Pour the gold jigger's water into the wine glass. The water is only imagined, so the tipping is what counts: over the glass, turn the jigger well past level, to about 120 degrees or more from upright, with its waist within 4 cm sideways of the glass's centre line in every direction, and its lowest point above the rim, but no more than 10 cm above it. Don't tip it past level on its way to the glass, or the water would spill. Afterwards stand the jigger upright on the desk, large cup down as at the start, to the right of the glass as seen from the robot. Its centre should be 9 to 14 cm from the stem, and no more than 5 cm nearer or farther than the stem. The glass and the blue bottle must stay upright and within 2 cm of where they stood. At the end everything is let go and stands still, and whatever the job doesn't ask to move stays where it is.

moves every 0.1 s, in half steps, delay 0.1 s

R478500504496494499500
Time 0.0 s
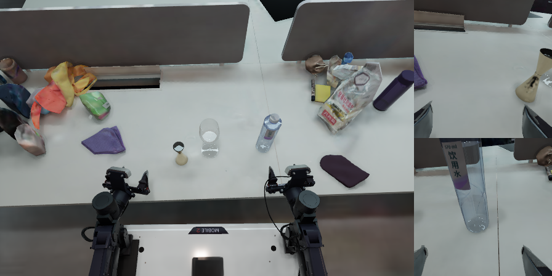C562 R567716338484522596598511514088 L433718337524525594597487479088

R455500508493488496500
R440490514494486495500
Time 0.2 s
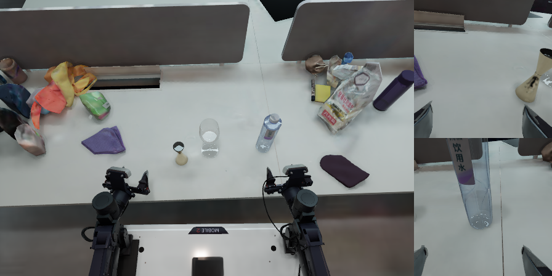C562 R564718338480527594598511517088 L433718337524525594597487479088

R436480518497488495500
R433480518498492496500
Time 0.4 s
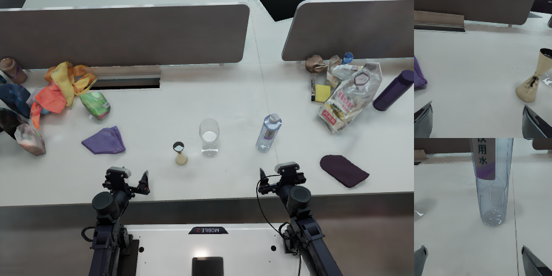C562 R557719338475531592597509524088 L433718337524525594597487479088

R436482518500496497500
R434484517501498499500
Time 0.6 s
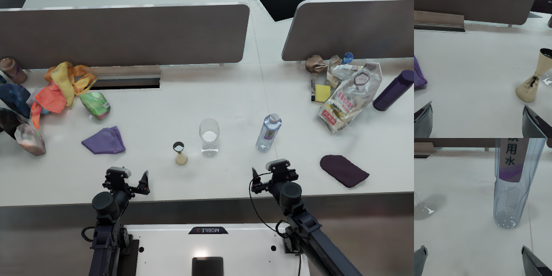C562 R550719339472534590596506528088 L433718337524525594597487479088

R434484517503500500500
R433484516504502501500
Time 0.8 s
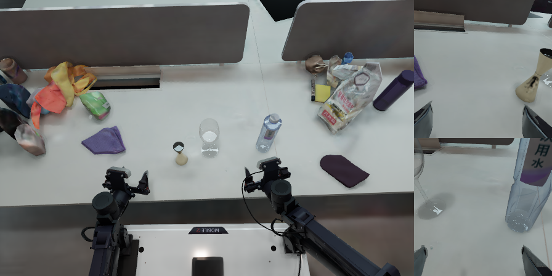C562 R544719340470536588595504530088 L433718337524525594597487479088

R431484514503504503500
R430486513503504503500
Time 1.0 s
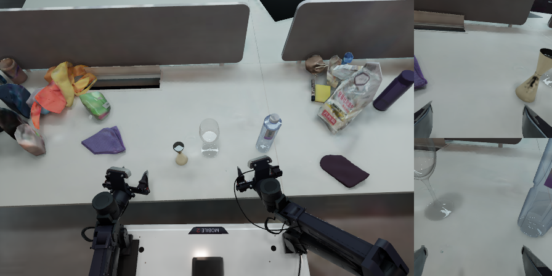C562 R537719341470538588595503532088 L433718337524525594597487479088

R431486511503504503500
R431490509503506503500
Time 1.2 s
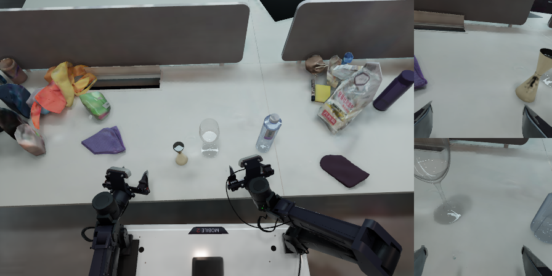C562 R529719342470538587595502532088 L433718337524525594597487479088

R431492509503506503500
R431494506504506501500
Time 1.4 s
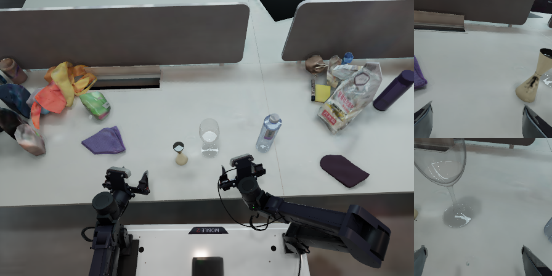C562 R522719342470538587595501532088 L433718337524525594597487479088

R432494504504506501500
R432496504503506503500
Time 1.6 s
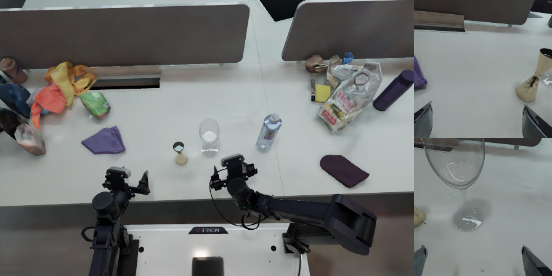C562 R515719343471538588595500532088 L433718337524525594597487479088

R432496504503506503500
R432498501503506503500
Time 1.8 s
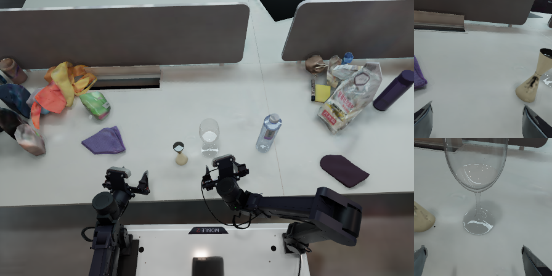C562 R508720343471538588595499532088 L433718337524525594597487479088

R432498501504506501500
R432500501504506501500
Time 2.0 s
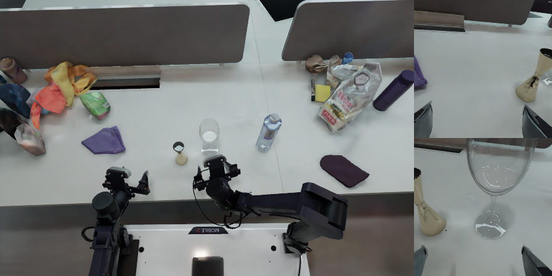C562 R500720343471537588595499531088 L433718337524525594597487479088

R434502503503508500500
R463500502503506500500
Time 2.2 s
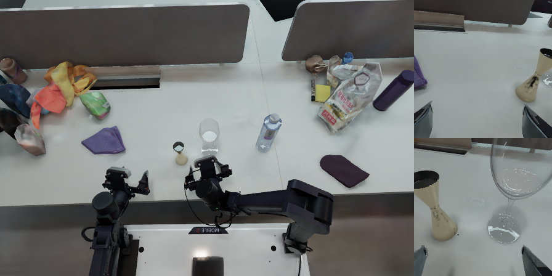C562 R493721343472537589595499531088 L433718337524525594597487479088

R470502503503506500500
R466502505503506500500
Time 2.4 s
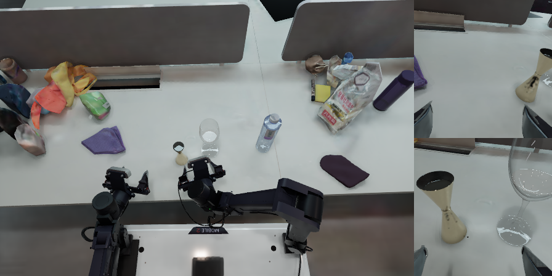C562 R489722343473536589595499530088 L433718337524525594597487479088

R460502502
R479498503
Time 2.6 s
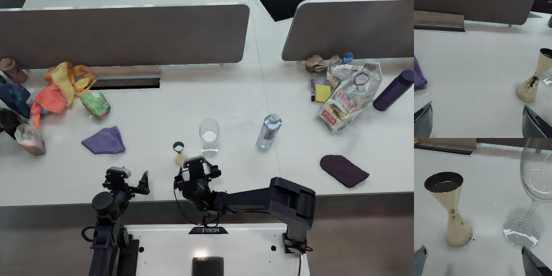C562 R485722343473536589596499530088 L433718337524525594597487479088

R486500507501506499500
R486500509504506498500
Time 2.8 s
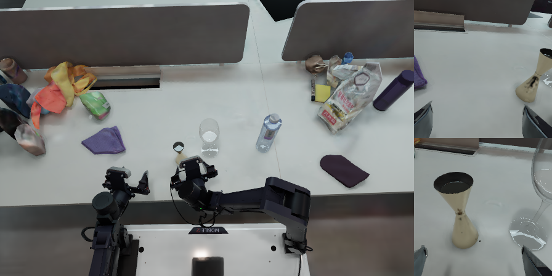C562 R482723344473536589596499529088 L433718337524525594597487479088

R486502509
R489498509
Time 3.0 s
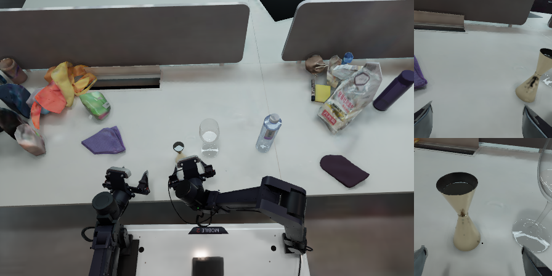C562 R481724344474536590596498529088 L433718337524525594597487479088

R489494509
R489496509
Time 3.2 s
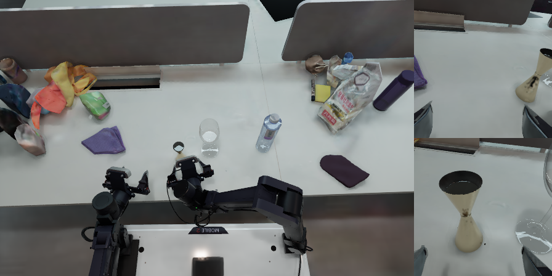C562 R479724345474536590596498528088 L433718337524525594597487479088

R491496510
R492496509
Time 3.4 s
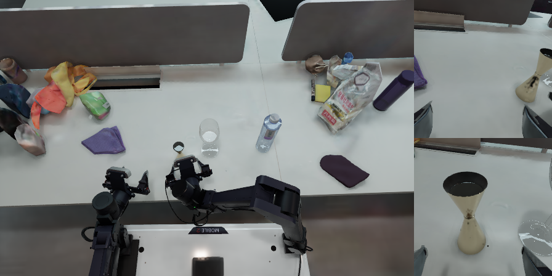C562 R478725345474536590596498528088 L433718337524525594597487479088

R498494506
R502494504
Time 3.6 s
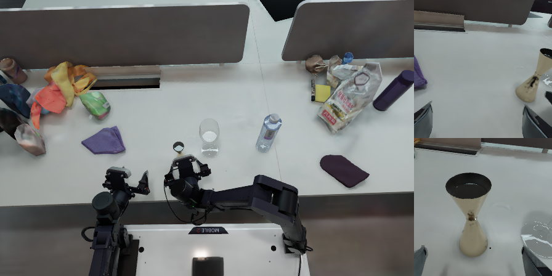C562 R477725346474536590596498528088 L433718337524525594597487479088

R504494504
R503494503
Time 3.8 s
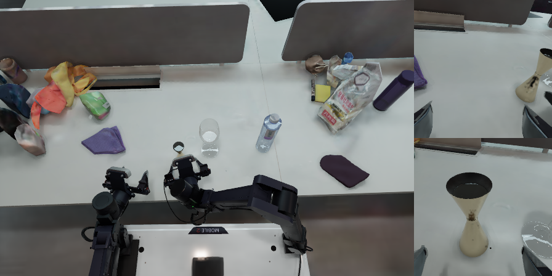C562 R477725346474536590596498528088 L433718337524525594597487479088

R503492503
R503492503
R503494503
R503496503
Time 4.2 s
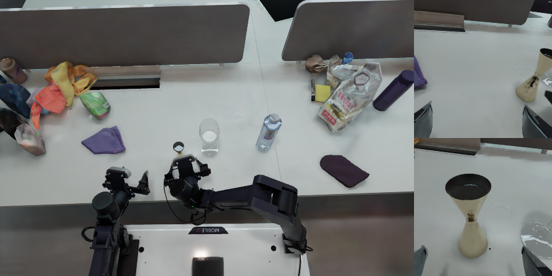C562 R477725346475535590596498528088 L433718337524525594597487479088

R501496501
hold
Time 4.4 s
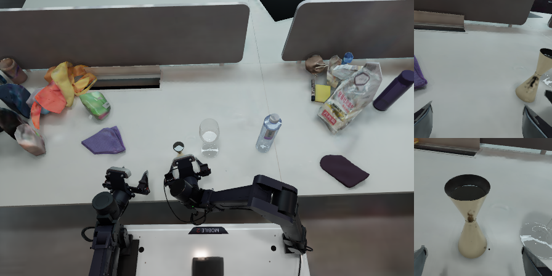C562 R477724346475535590596498527088 L433718337524525594597487479088

R493504517
R485512535
R480516541499500499483
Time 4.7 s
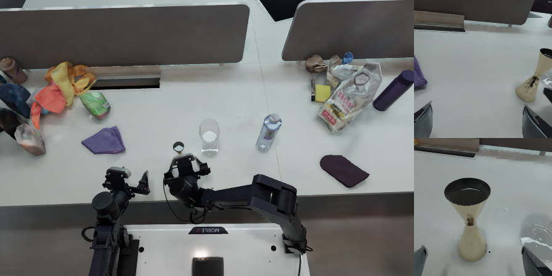C562 R476724348476534591596498526088 L433718337524525594597487479088

R482516535499498499483
R483512525497496500491
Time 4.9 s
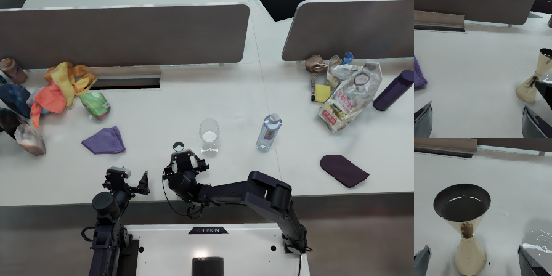C562 R475726353477534591597498525077 L433718337524525594597487479088

R488510513
R491508510497496500486
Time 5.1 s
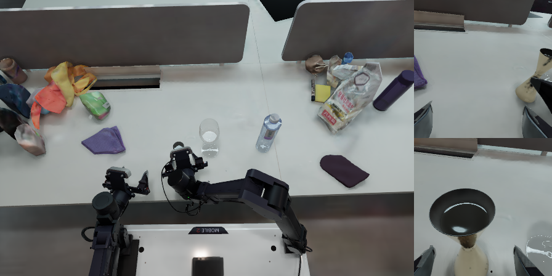C562 R474726355477535591597498525072 L433718337524525594597487479088

R491508510499496499486
R491508513499496499492
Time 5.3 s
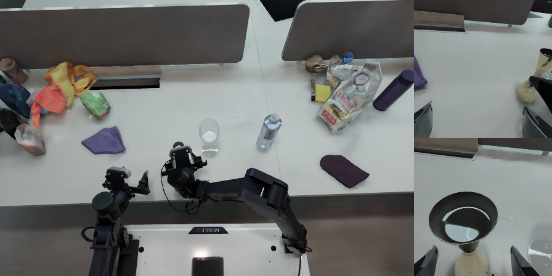C562 R474726356477535591597498525063 L433718337524525594597487479088

R491506513
R490506515
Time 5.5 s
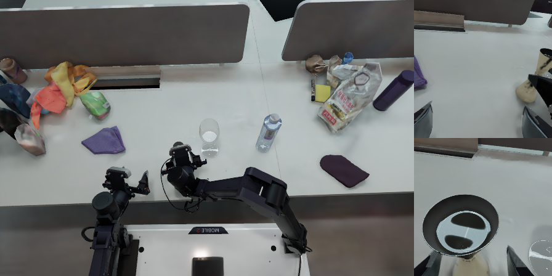C562 R473727358477535591597497526059 L433718337524525594597487479088

R490506515
R491506508
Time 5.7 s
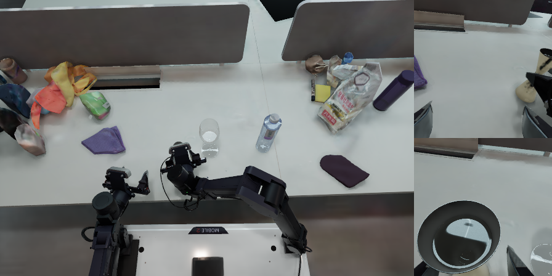C562 R473727359477535591597497526059 L433718337524525594597487479088

R493506502499498501460
R494506498499498501460
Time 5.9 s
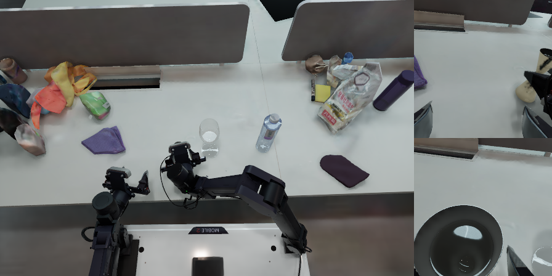C562 R473727360477535591597497526052 L433718337524525594597487479088

R494504498499498501460
R496504499499498501474
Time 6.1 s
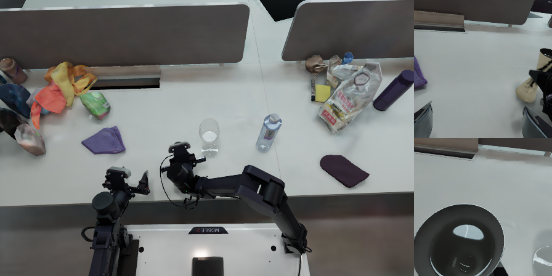C562 R473727360477535591597497526023 L433718337524525594597487479088

R496504499499496499482
R496504499499496499482
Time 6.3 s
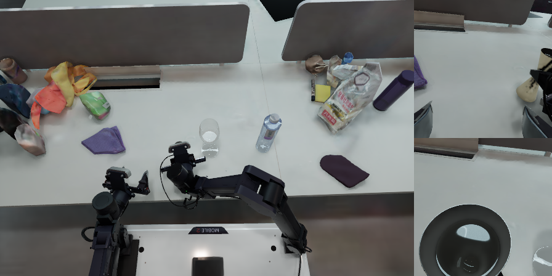C562 R472727360477535591597497526019 L433718337524525594597487479088

R496504499499498501482
R499504499
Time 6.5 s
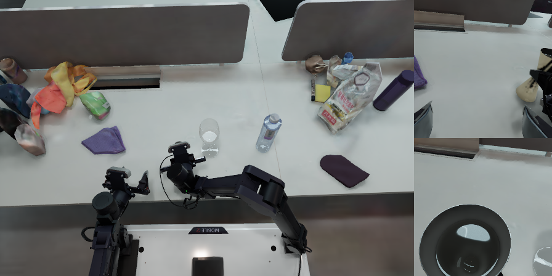C562 R472727360476535591596498526019 L433718337524525594597487479088

hold
hold
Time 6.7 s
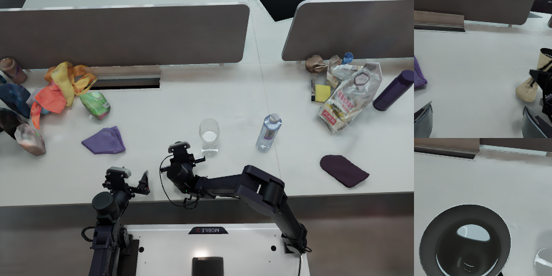C562 R472727360476535591596498527019 L433718337524525594597487479088

hold
R503468500
R506432500
R511392502500500500490
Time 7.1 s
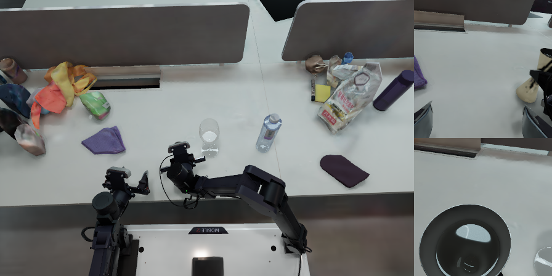C562 R472726360475537590596497528019 L433718337524525594597487479088

R516366506503500503490
R522368509503498500490
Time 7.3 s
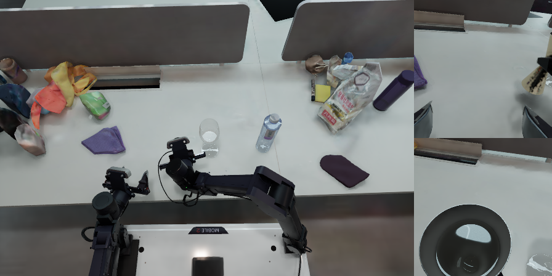C562 R472715360474536589596498529019 L433718337524525594597487479088

R525376508
R522376506501496499490
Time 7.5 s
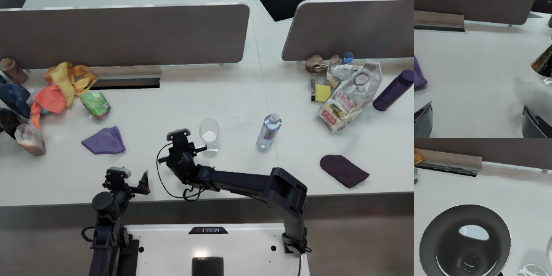C562 R474704361473536589595499530019 L433718337524525594597487479088

R519374506501492499490
R523374510501488499490
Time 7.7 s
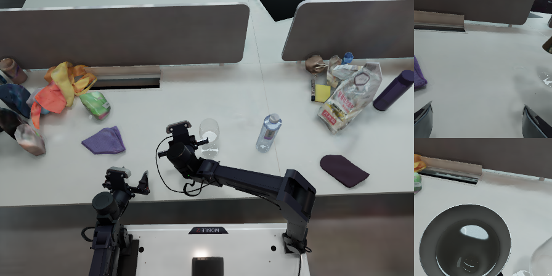C562 R475692361471536588595499532019 L433718337524525594597487479088

R526376513503486497490
R544402520503486497490
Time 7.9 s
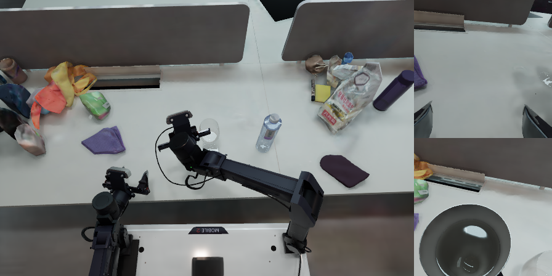C562 R476681363467536587593499536019 L433718337524525594597487479088

R558426525501488499490
R563458526501490499490
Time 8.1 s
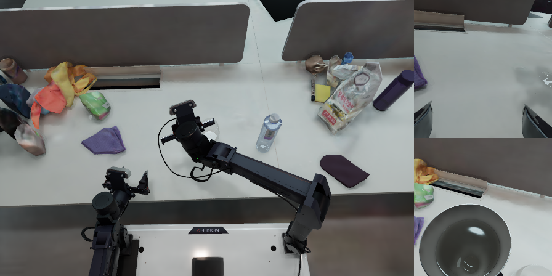C562 R480673365462537585591500541019 L433718337524525594597487479088

R557474521503494500490
R545484513503494500490
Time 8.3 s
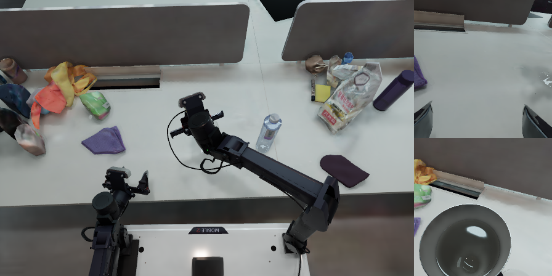C562 R486670368460537584590500543019 L433718337524525594597487479088

R525486508
R520484507
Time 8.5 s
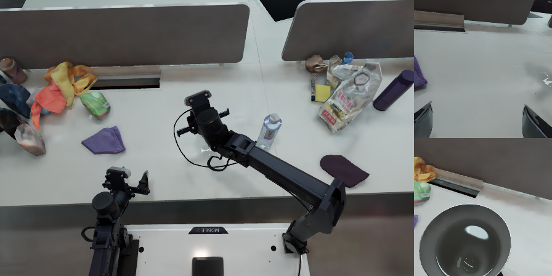C562 R489670369459538583590500544019 L433718337524525594597487479088

R523486507
R527486508
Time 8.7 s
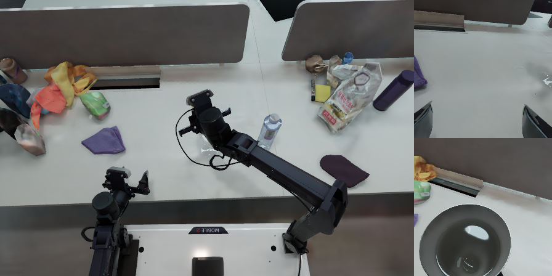C562 R491671369458539582589500545019 L433718337524525594597487479088

R525484508506502502490
R517482507506500502490
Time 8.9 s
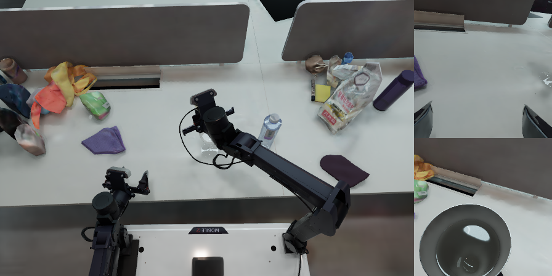C562 R493671370459539582589499545019 L433718337524525594597487479088

R517482507506500502490
R517482507506500502490
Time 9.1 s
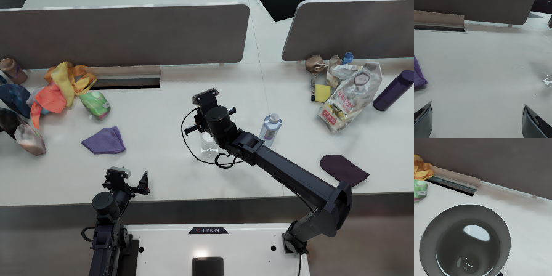C562 R494672370458539582589499545019 L433718337524525594597487479088

R519484506506500502490
R513482503506500502490
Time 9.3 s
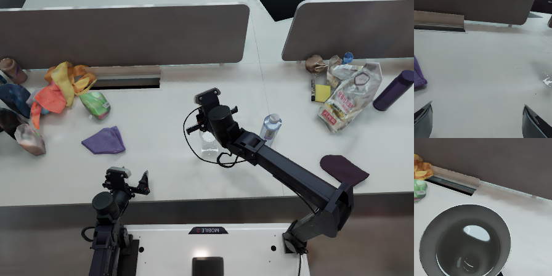C562 R496672371458539582589499546019 L433718337524525594597487479088

R506482502506502502490
R503480503506502502490
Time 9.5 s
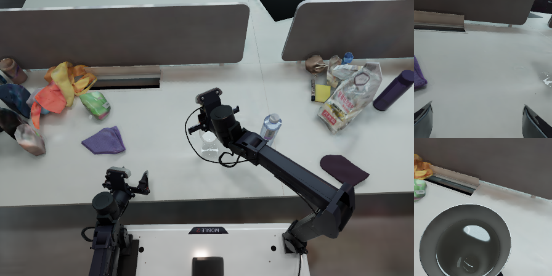C562 R496672371458539582589499546019 L433718337524525594597487479088

R504480501506502502490
R504480501506502502490
R504480501506502502490
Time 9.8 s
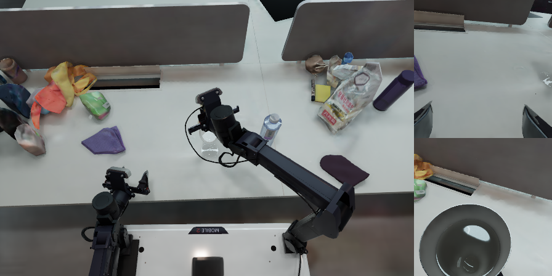C562 R496672371458539582589499546019 L433718337524525594597487479088

R503484503506502502490
R503488503
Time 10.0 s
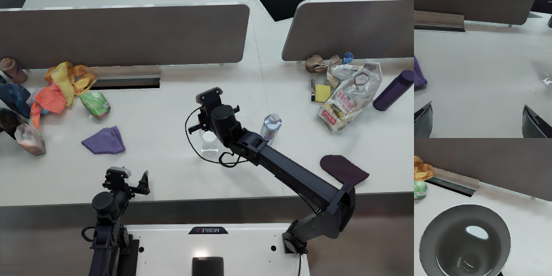C562 R497671371458538582589499546019 L433718337524525594597487479088

R501494501
hold
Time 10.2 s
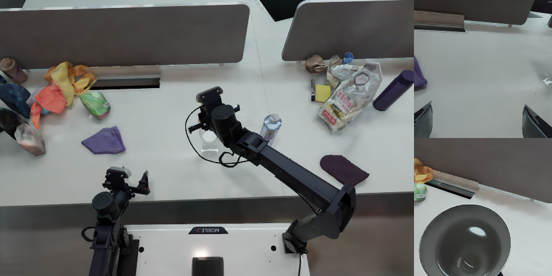C562 R497670372458537583589499546019 L433718337524525594597487479088

hold
hold
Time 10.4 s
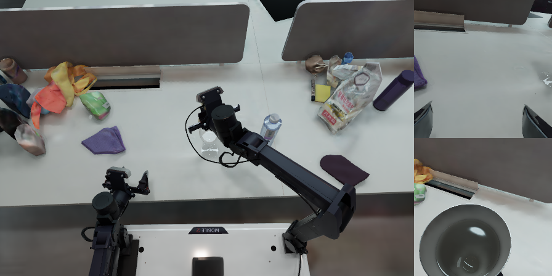C562 R497670372458536583589499545019 L433718337524525594597487479088

R500498500493508520490
R500500500487514539490
R500500500476524567490
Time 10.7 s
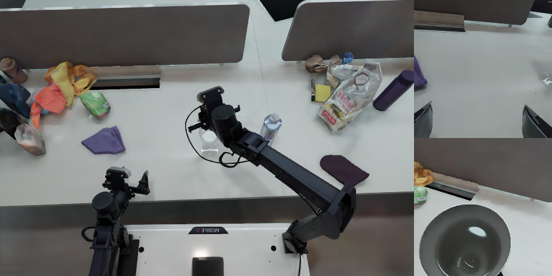C562 R497669372458535584590505543019 L433718337524525594597487479088

R500502500469530587490
R500500500464532599490
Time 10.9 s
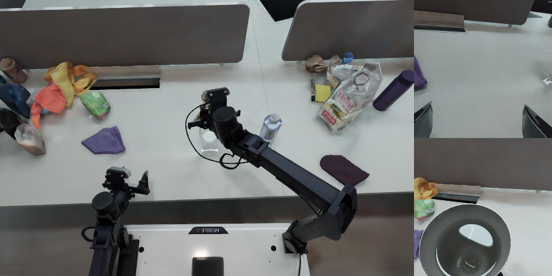C562 R497669371458533585590527534019 L433718337524525594597487479088

R499498501464530601490
R499498501464528601490
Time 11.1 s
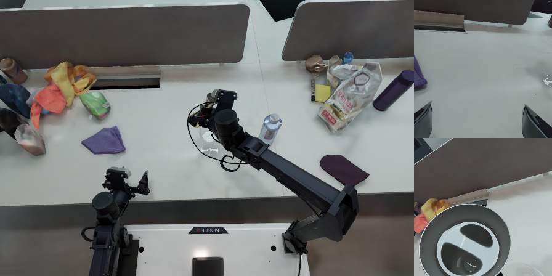C562 R497670371458529586580556520019 L433718337524525594597487479088

R499498501463526603490
R500498500463524603490
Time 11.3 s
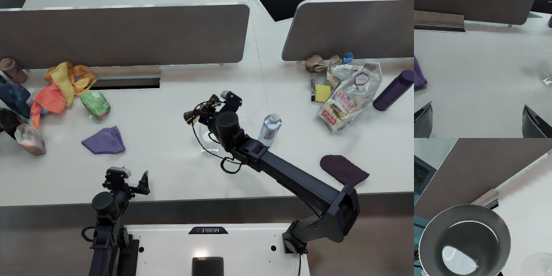C562 R497670371458525587560580506019 L433718337524525594597487479088

R500498500463522603490
R499498501463520603490
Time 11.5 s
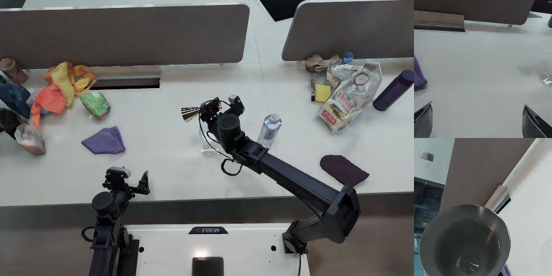C562 R497670371458522588532594492019 L433718337524525594597487479088

R499498501463518603490
R500498500464514604490
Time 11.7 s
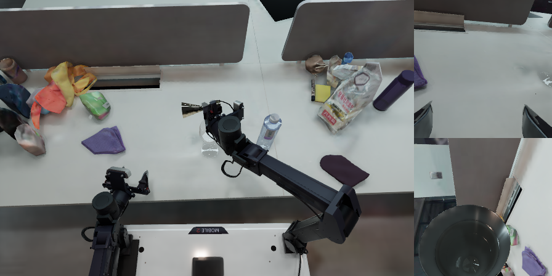C562 R497670371458519589501598480019 L433718337524525594597487479088

R500498500463512606490
R499498501467510588490
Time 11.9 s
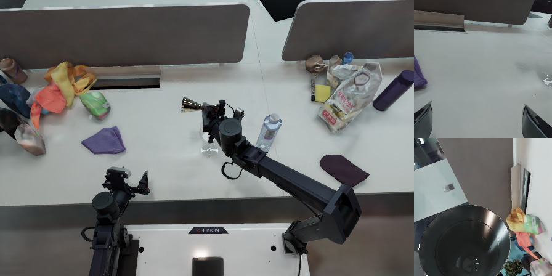C562 R497670371457515589469590470019 L433718337524525594597487479088

R497498500475506571490
R497502500486502541490
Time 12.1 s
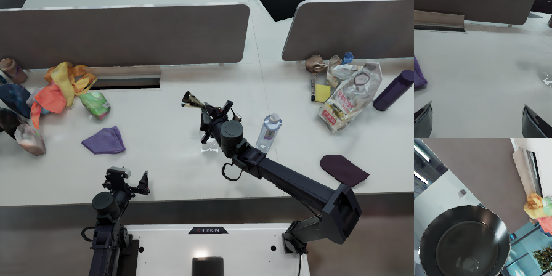C562 R496669371457512590445576464019 L433718337524525594597487479088

R499506501493500517490
R497506500496500504490
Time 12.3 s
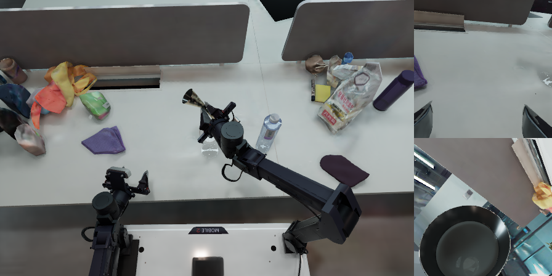C562 R496668371457510590437568462019 L433718337524525594597487479088

R497508500
R499508501
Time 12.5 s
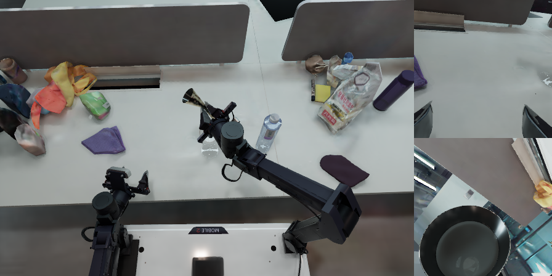C562 R496668371457510590436567462019 L433718337524525594597487479088

R499508501
R499508501
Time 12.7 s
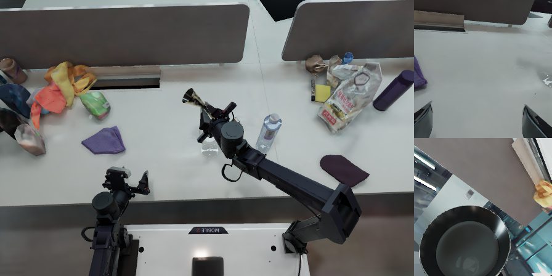C562 R496668371457510590436566462019 L433718337524525594597487479088

R499508501
R499506501
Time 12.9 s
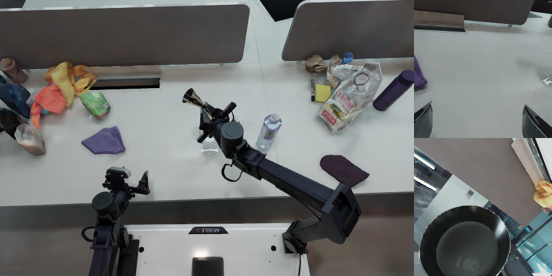C562 R496669371457510590436566462019 L433718337524525594597487479088

R500504500
hold
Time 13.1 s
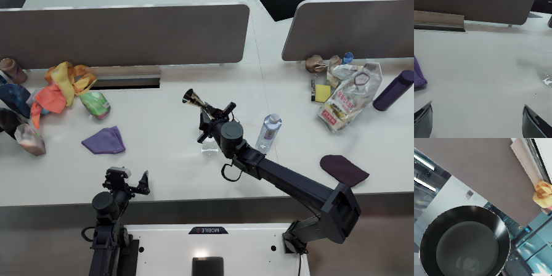C562 R496669371457511590436566461019 L433718337524525594597487479088

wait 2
R500500500506498481490
R500502500513496464490
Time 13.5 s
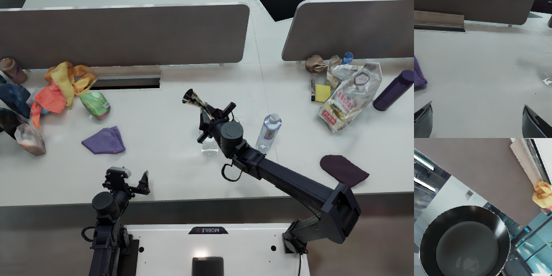C562 R496669371457511590437567461019 L433718337524525594597487479088

R500498500523494438490
R500494500532490419490
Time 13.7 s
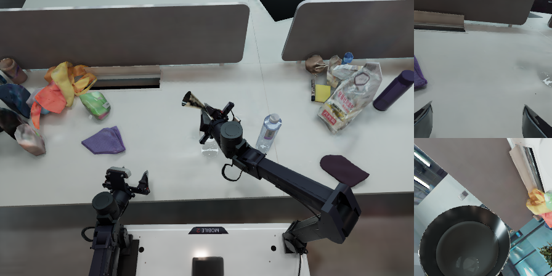C562 R496671371457514589447577463019 L433718337524525594597487479088

R500492500535488409490
R501496499535486406490
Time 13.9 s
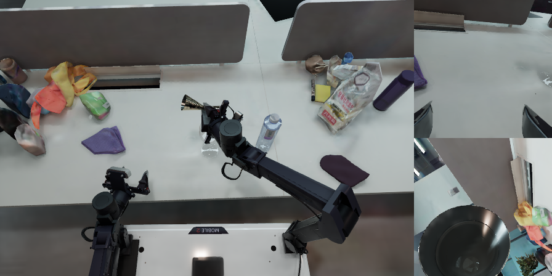C562 R496670371457516589470590469019 L433718337524525594597487479088

R501496499535484409490
R501498499534482407490
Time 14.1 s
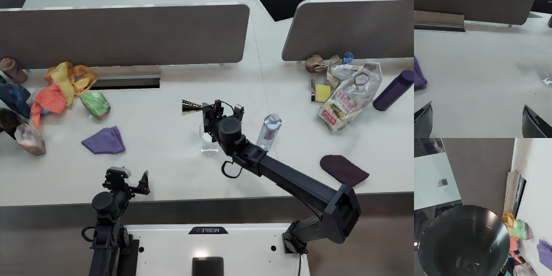C562 R496670371457519588499598478019 L433718337524525594597487479088

R500496500535482406490
R500496500537480407490
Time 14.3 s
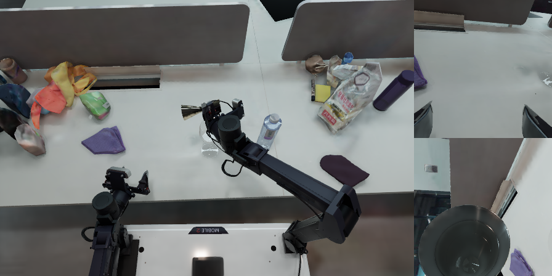C562 R497670371457522588527596489019 L433718337524525594597487479088

R525500487525486429490
R551500473514494451490
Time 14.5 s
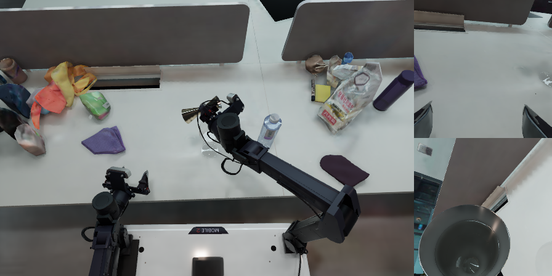C562 R497670371457525587552586501019 L433718337524525594597487479088

R566496465509498465490
R567496466510500471490
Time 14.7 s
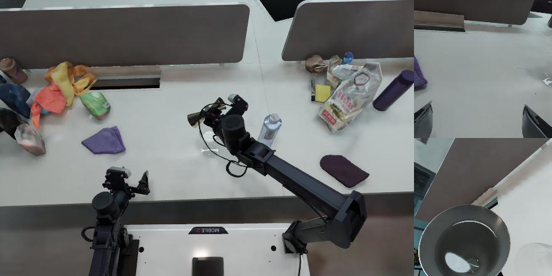C562 R502670368459527587562578505020 L433718337524525594597487479088

R567504466508500470490
R567508466508500470490
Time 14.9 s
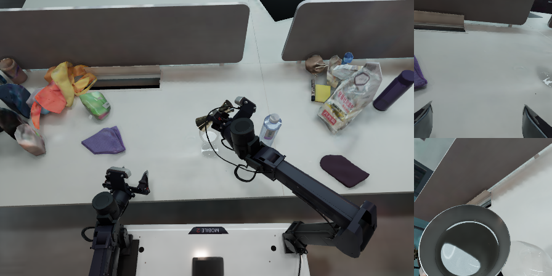C562 R509670365460528587569572508020 L433718337524525594597487479088

R566516470508502467490
R565524475509502465490
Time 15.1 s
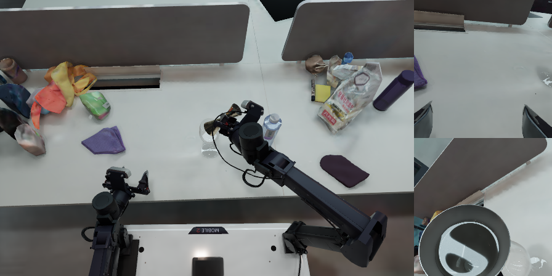C562 R515670361462530588575566510020 L433718337524525594597487479088

R557540484510504461490
R549550493510506458490
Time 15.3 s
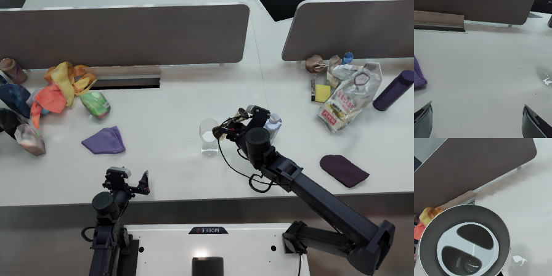C562 R521673359465531588581557511020 L433718337524525594597487479088

R539560505510508461490
R530558511510508464490
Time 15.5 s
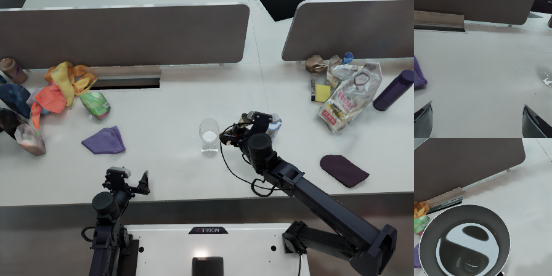C562 R525679358471534589588546511020 L433718337524525594597487479088

R524556516511508467490
R518558519509508468490
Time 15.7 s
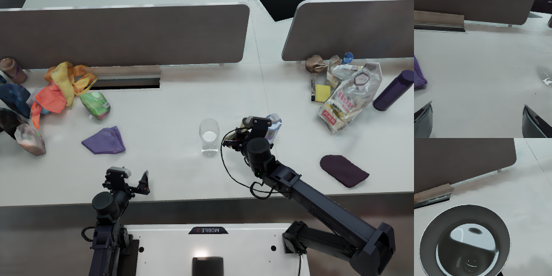C562 R527686358476535590593536511020 L433718337524525594597487479088

R516560522508508470490
R513558522508508473490
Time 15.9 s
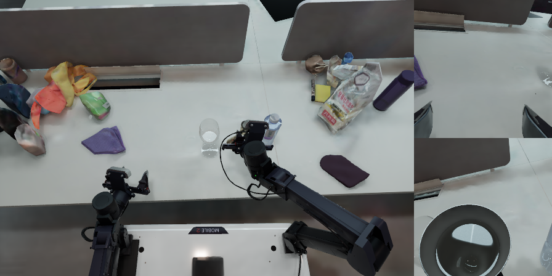C562 R529693360481536591596526510020 L433718337524525594597487479088

R510556522508508475490
R508558521508508475490
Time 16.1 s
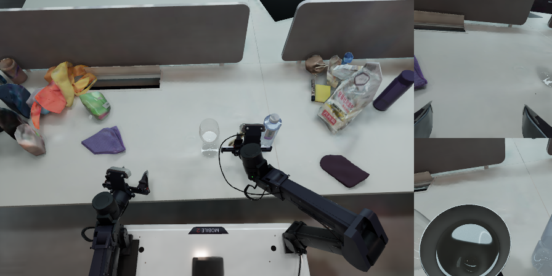C562 R529699361485537592598517509020 L433718337524525594597487479088

R508558521507508477490
R508558518504508480490
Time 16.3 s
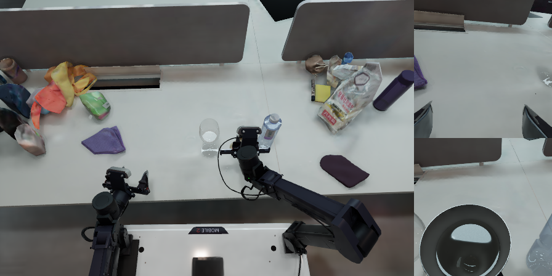C562 R530706363490537592599509507020 L433718337524525594597487479088

R507554514505506486490
R505550510505506491490
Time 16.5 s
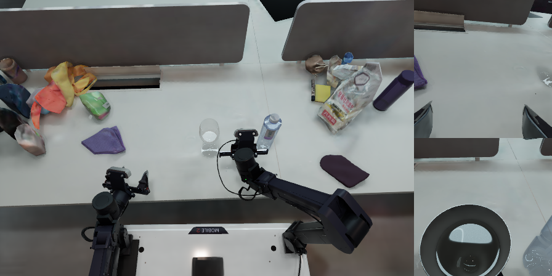C562 R530713364493537592600503506020 L433718337524525594597487479088

R505534507505504494490
R505524507505504497490
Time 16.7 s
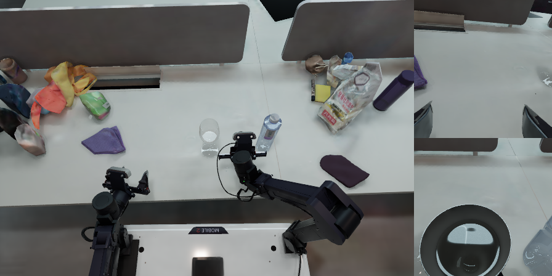C562 R531718365495538592600500506020 L433718337524525594597487479088

R504520504506504500490
R506522502
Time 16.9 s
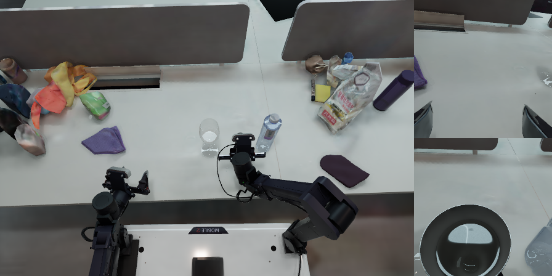C562 R531721365495537593600499506020 L433718337524525594597487479088

R506516502
R504512504
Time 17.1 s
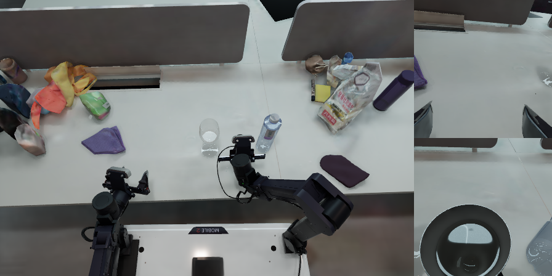C562 R531723365495537593600499505020 L433718337524525594597487479088

R504510504
R504508501
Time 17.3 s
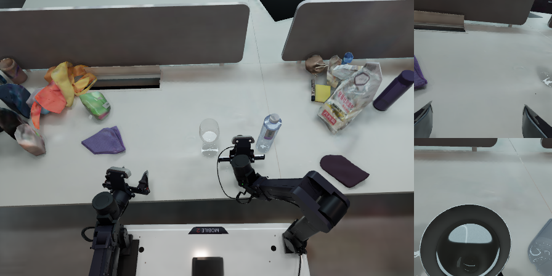C562 R531725365495536593600500505020 L433718337524525594597487479088

R504508501
R504510501
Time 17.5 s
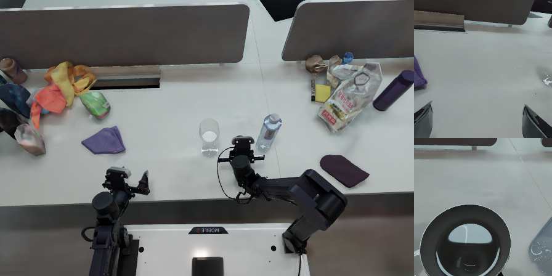C562 R531726365495536593600500505020 L433718337524525594597487479088

R506508500
R504502501
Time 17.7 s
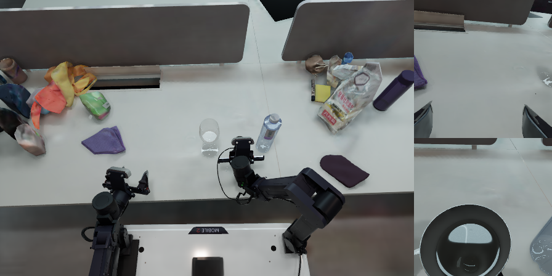C562 R531727365495536593600500505020 L433718337524525594597487479088

R504500501
R506500500
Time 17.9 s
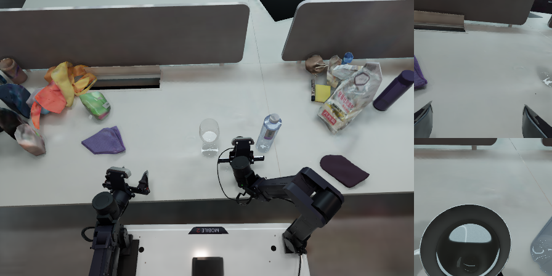C562 R531727365495536593600500505020 L433718337524525594597487479088

R506500500
R506500500
R506500500
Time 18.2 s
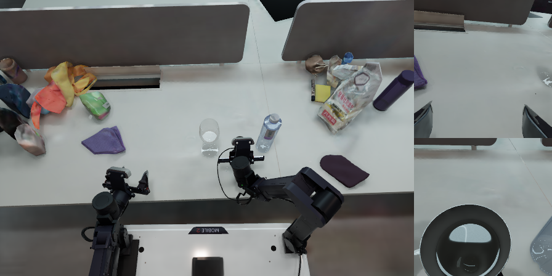C562 R531727365496535593600500505020 L433718337524525594597487479088

hold
hold
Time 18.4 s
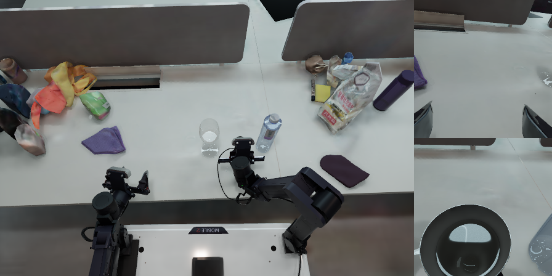C562 R531727365496535593600499504020 L433718337524525594597487479088

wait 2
R500502500
R500506500
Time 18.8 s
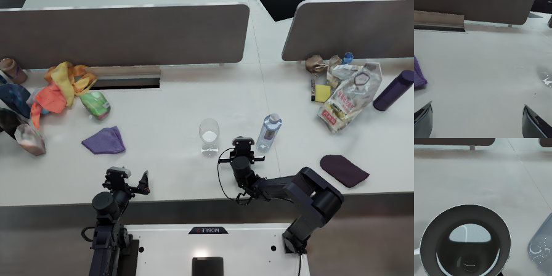C562 R531727365497535594600499504020 L433718337524525594597487479088

R500504500499500499540
R499504499499500499540
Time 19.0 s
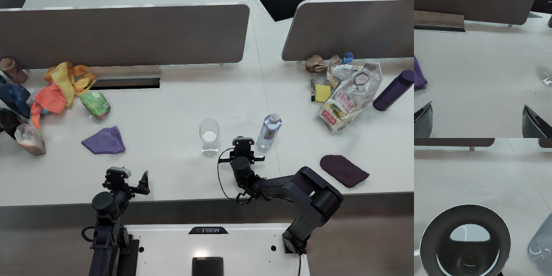C562 R531727365497535594600499504023 L433718337524525594597487479088

R499506499499500499535
R499504499499498499516
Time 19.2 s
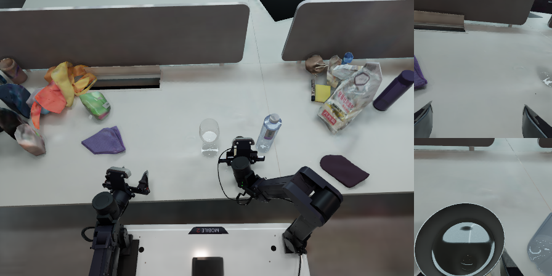C562 R532727365497535594600499503052 L433718337524525594597487479088

hold
hold
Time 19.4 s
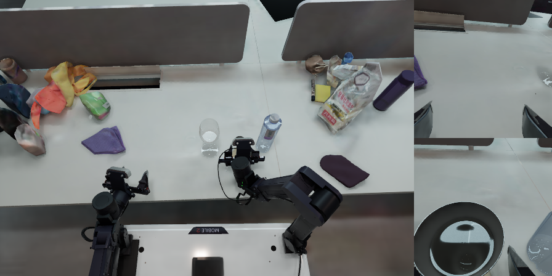C562 R532728365497535594600499503061 L433718337524525594597487479088

hold
hold
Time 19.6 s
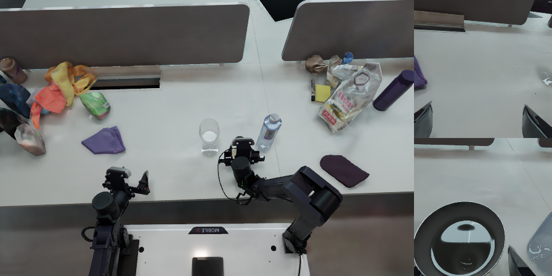C562 R531728365497535594600499504061 L433718337524525594597487479088

R500488484500500500526
R501474469500500500526
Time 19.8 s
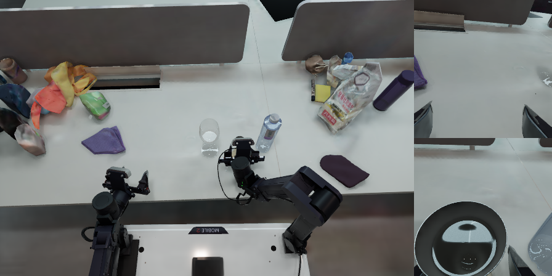C562 R531727365496535594600499504067 L433718337524525594597487479088

R503464457500502500515
R507462453
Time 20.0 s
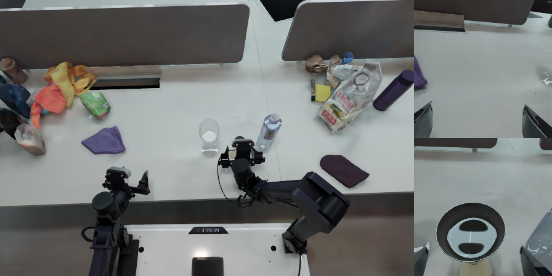C562 R531724362495534594600499506086 L433718337524525594597487479088

R508462448
R509464447
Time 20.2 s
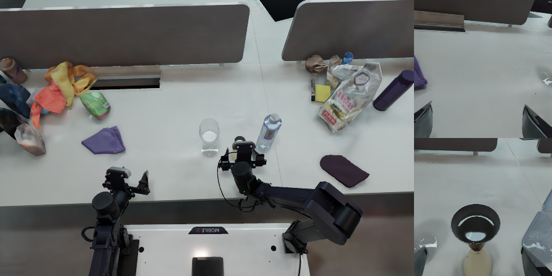C562 R530719357495534594600499506087 L433718337524525594597487479088

R511482467
R511498488
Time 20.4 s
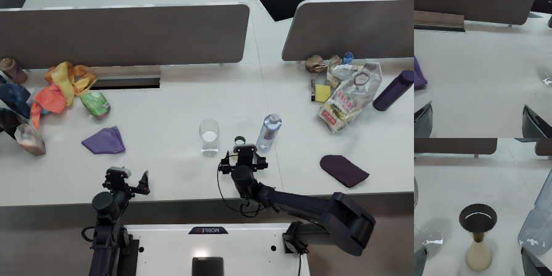C562 R531716353495534594600499506087 L433718337524525594597487479088

R507504498
R504502498
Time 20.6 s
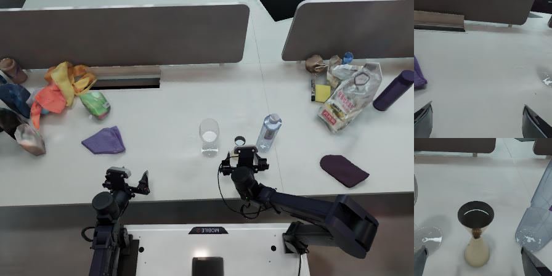C562 R531716352496535594600498505087 L433718337524525594597487479088

hold
hold
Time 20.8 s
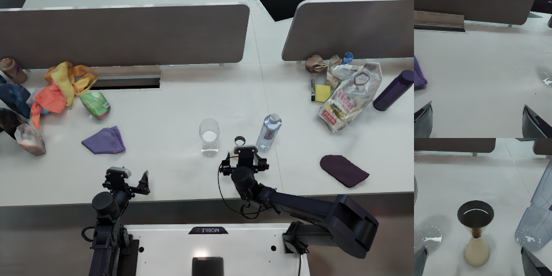C562 R531716352496535594600498505087 L433718337524525594597487479088

hold
hold
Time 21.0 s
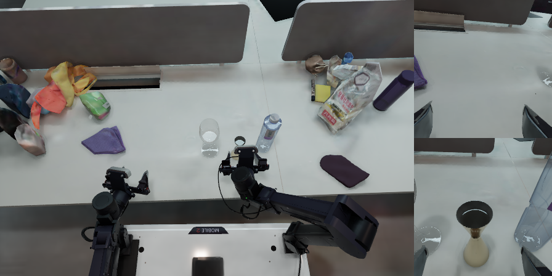C562 R532716352497535594600498504087 L433718337524525594597487479088

hold
hold
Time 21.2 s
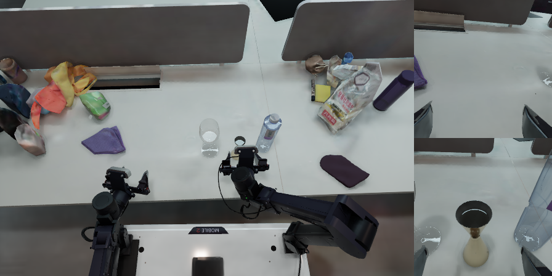C562 R532716352497535594600498504087 L433718337524525594597487479088

hold
hold
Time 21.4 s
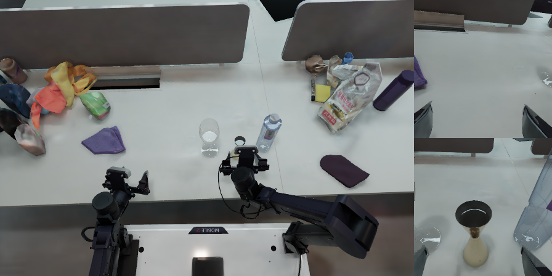C562 R532716352497535594600498504087 L433718337524525594597487479088

hold
hold
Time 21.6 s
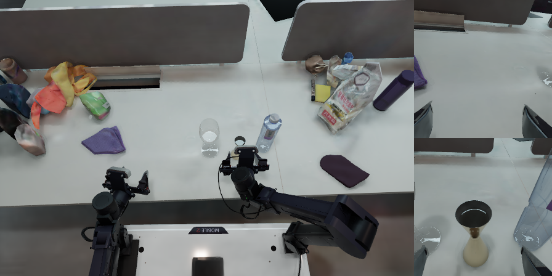C562 R532716352497535594600498504087 L433718337524525594597487479088

hold
hold
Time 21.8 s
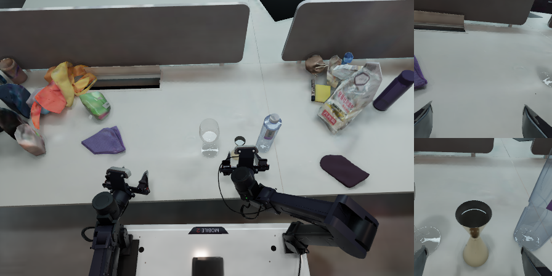C562 R532716352497535594600498504087 L433718337524525594597487479088

hold
hold
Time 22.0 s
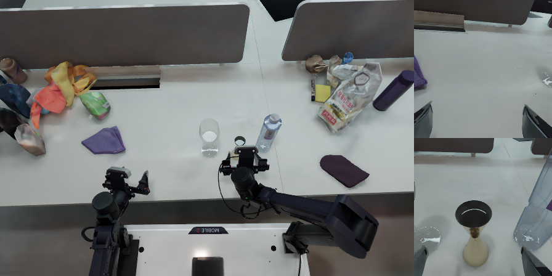C562 R532716352497535594600498504087 L433718337524525594597487479088

hold
hold
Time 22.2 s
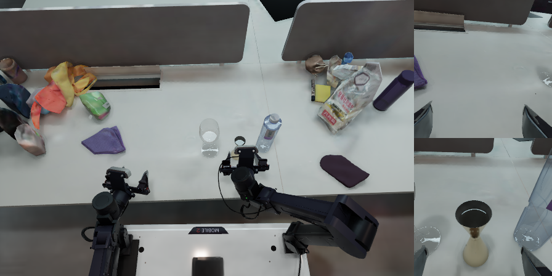C562 R532716352497535594600498504087 L433718337524525594597487479088

done
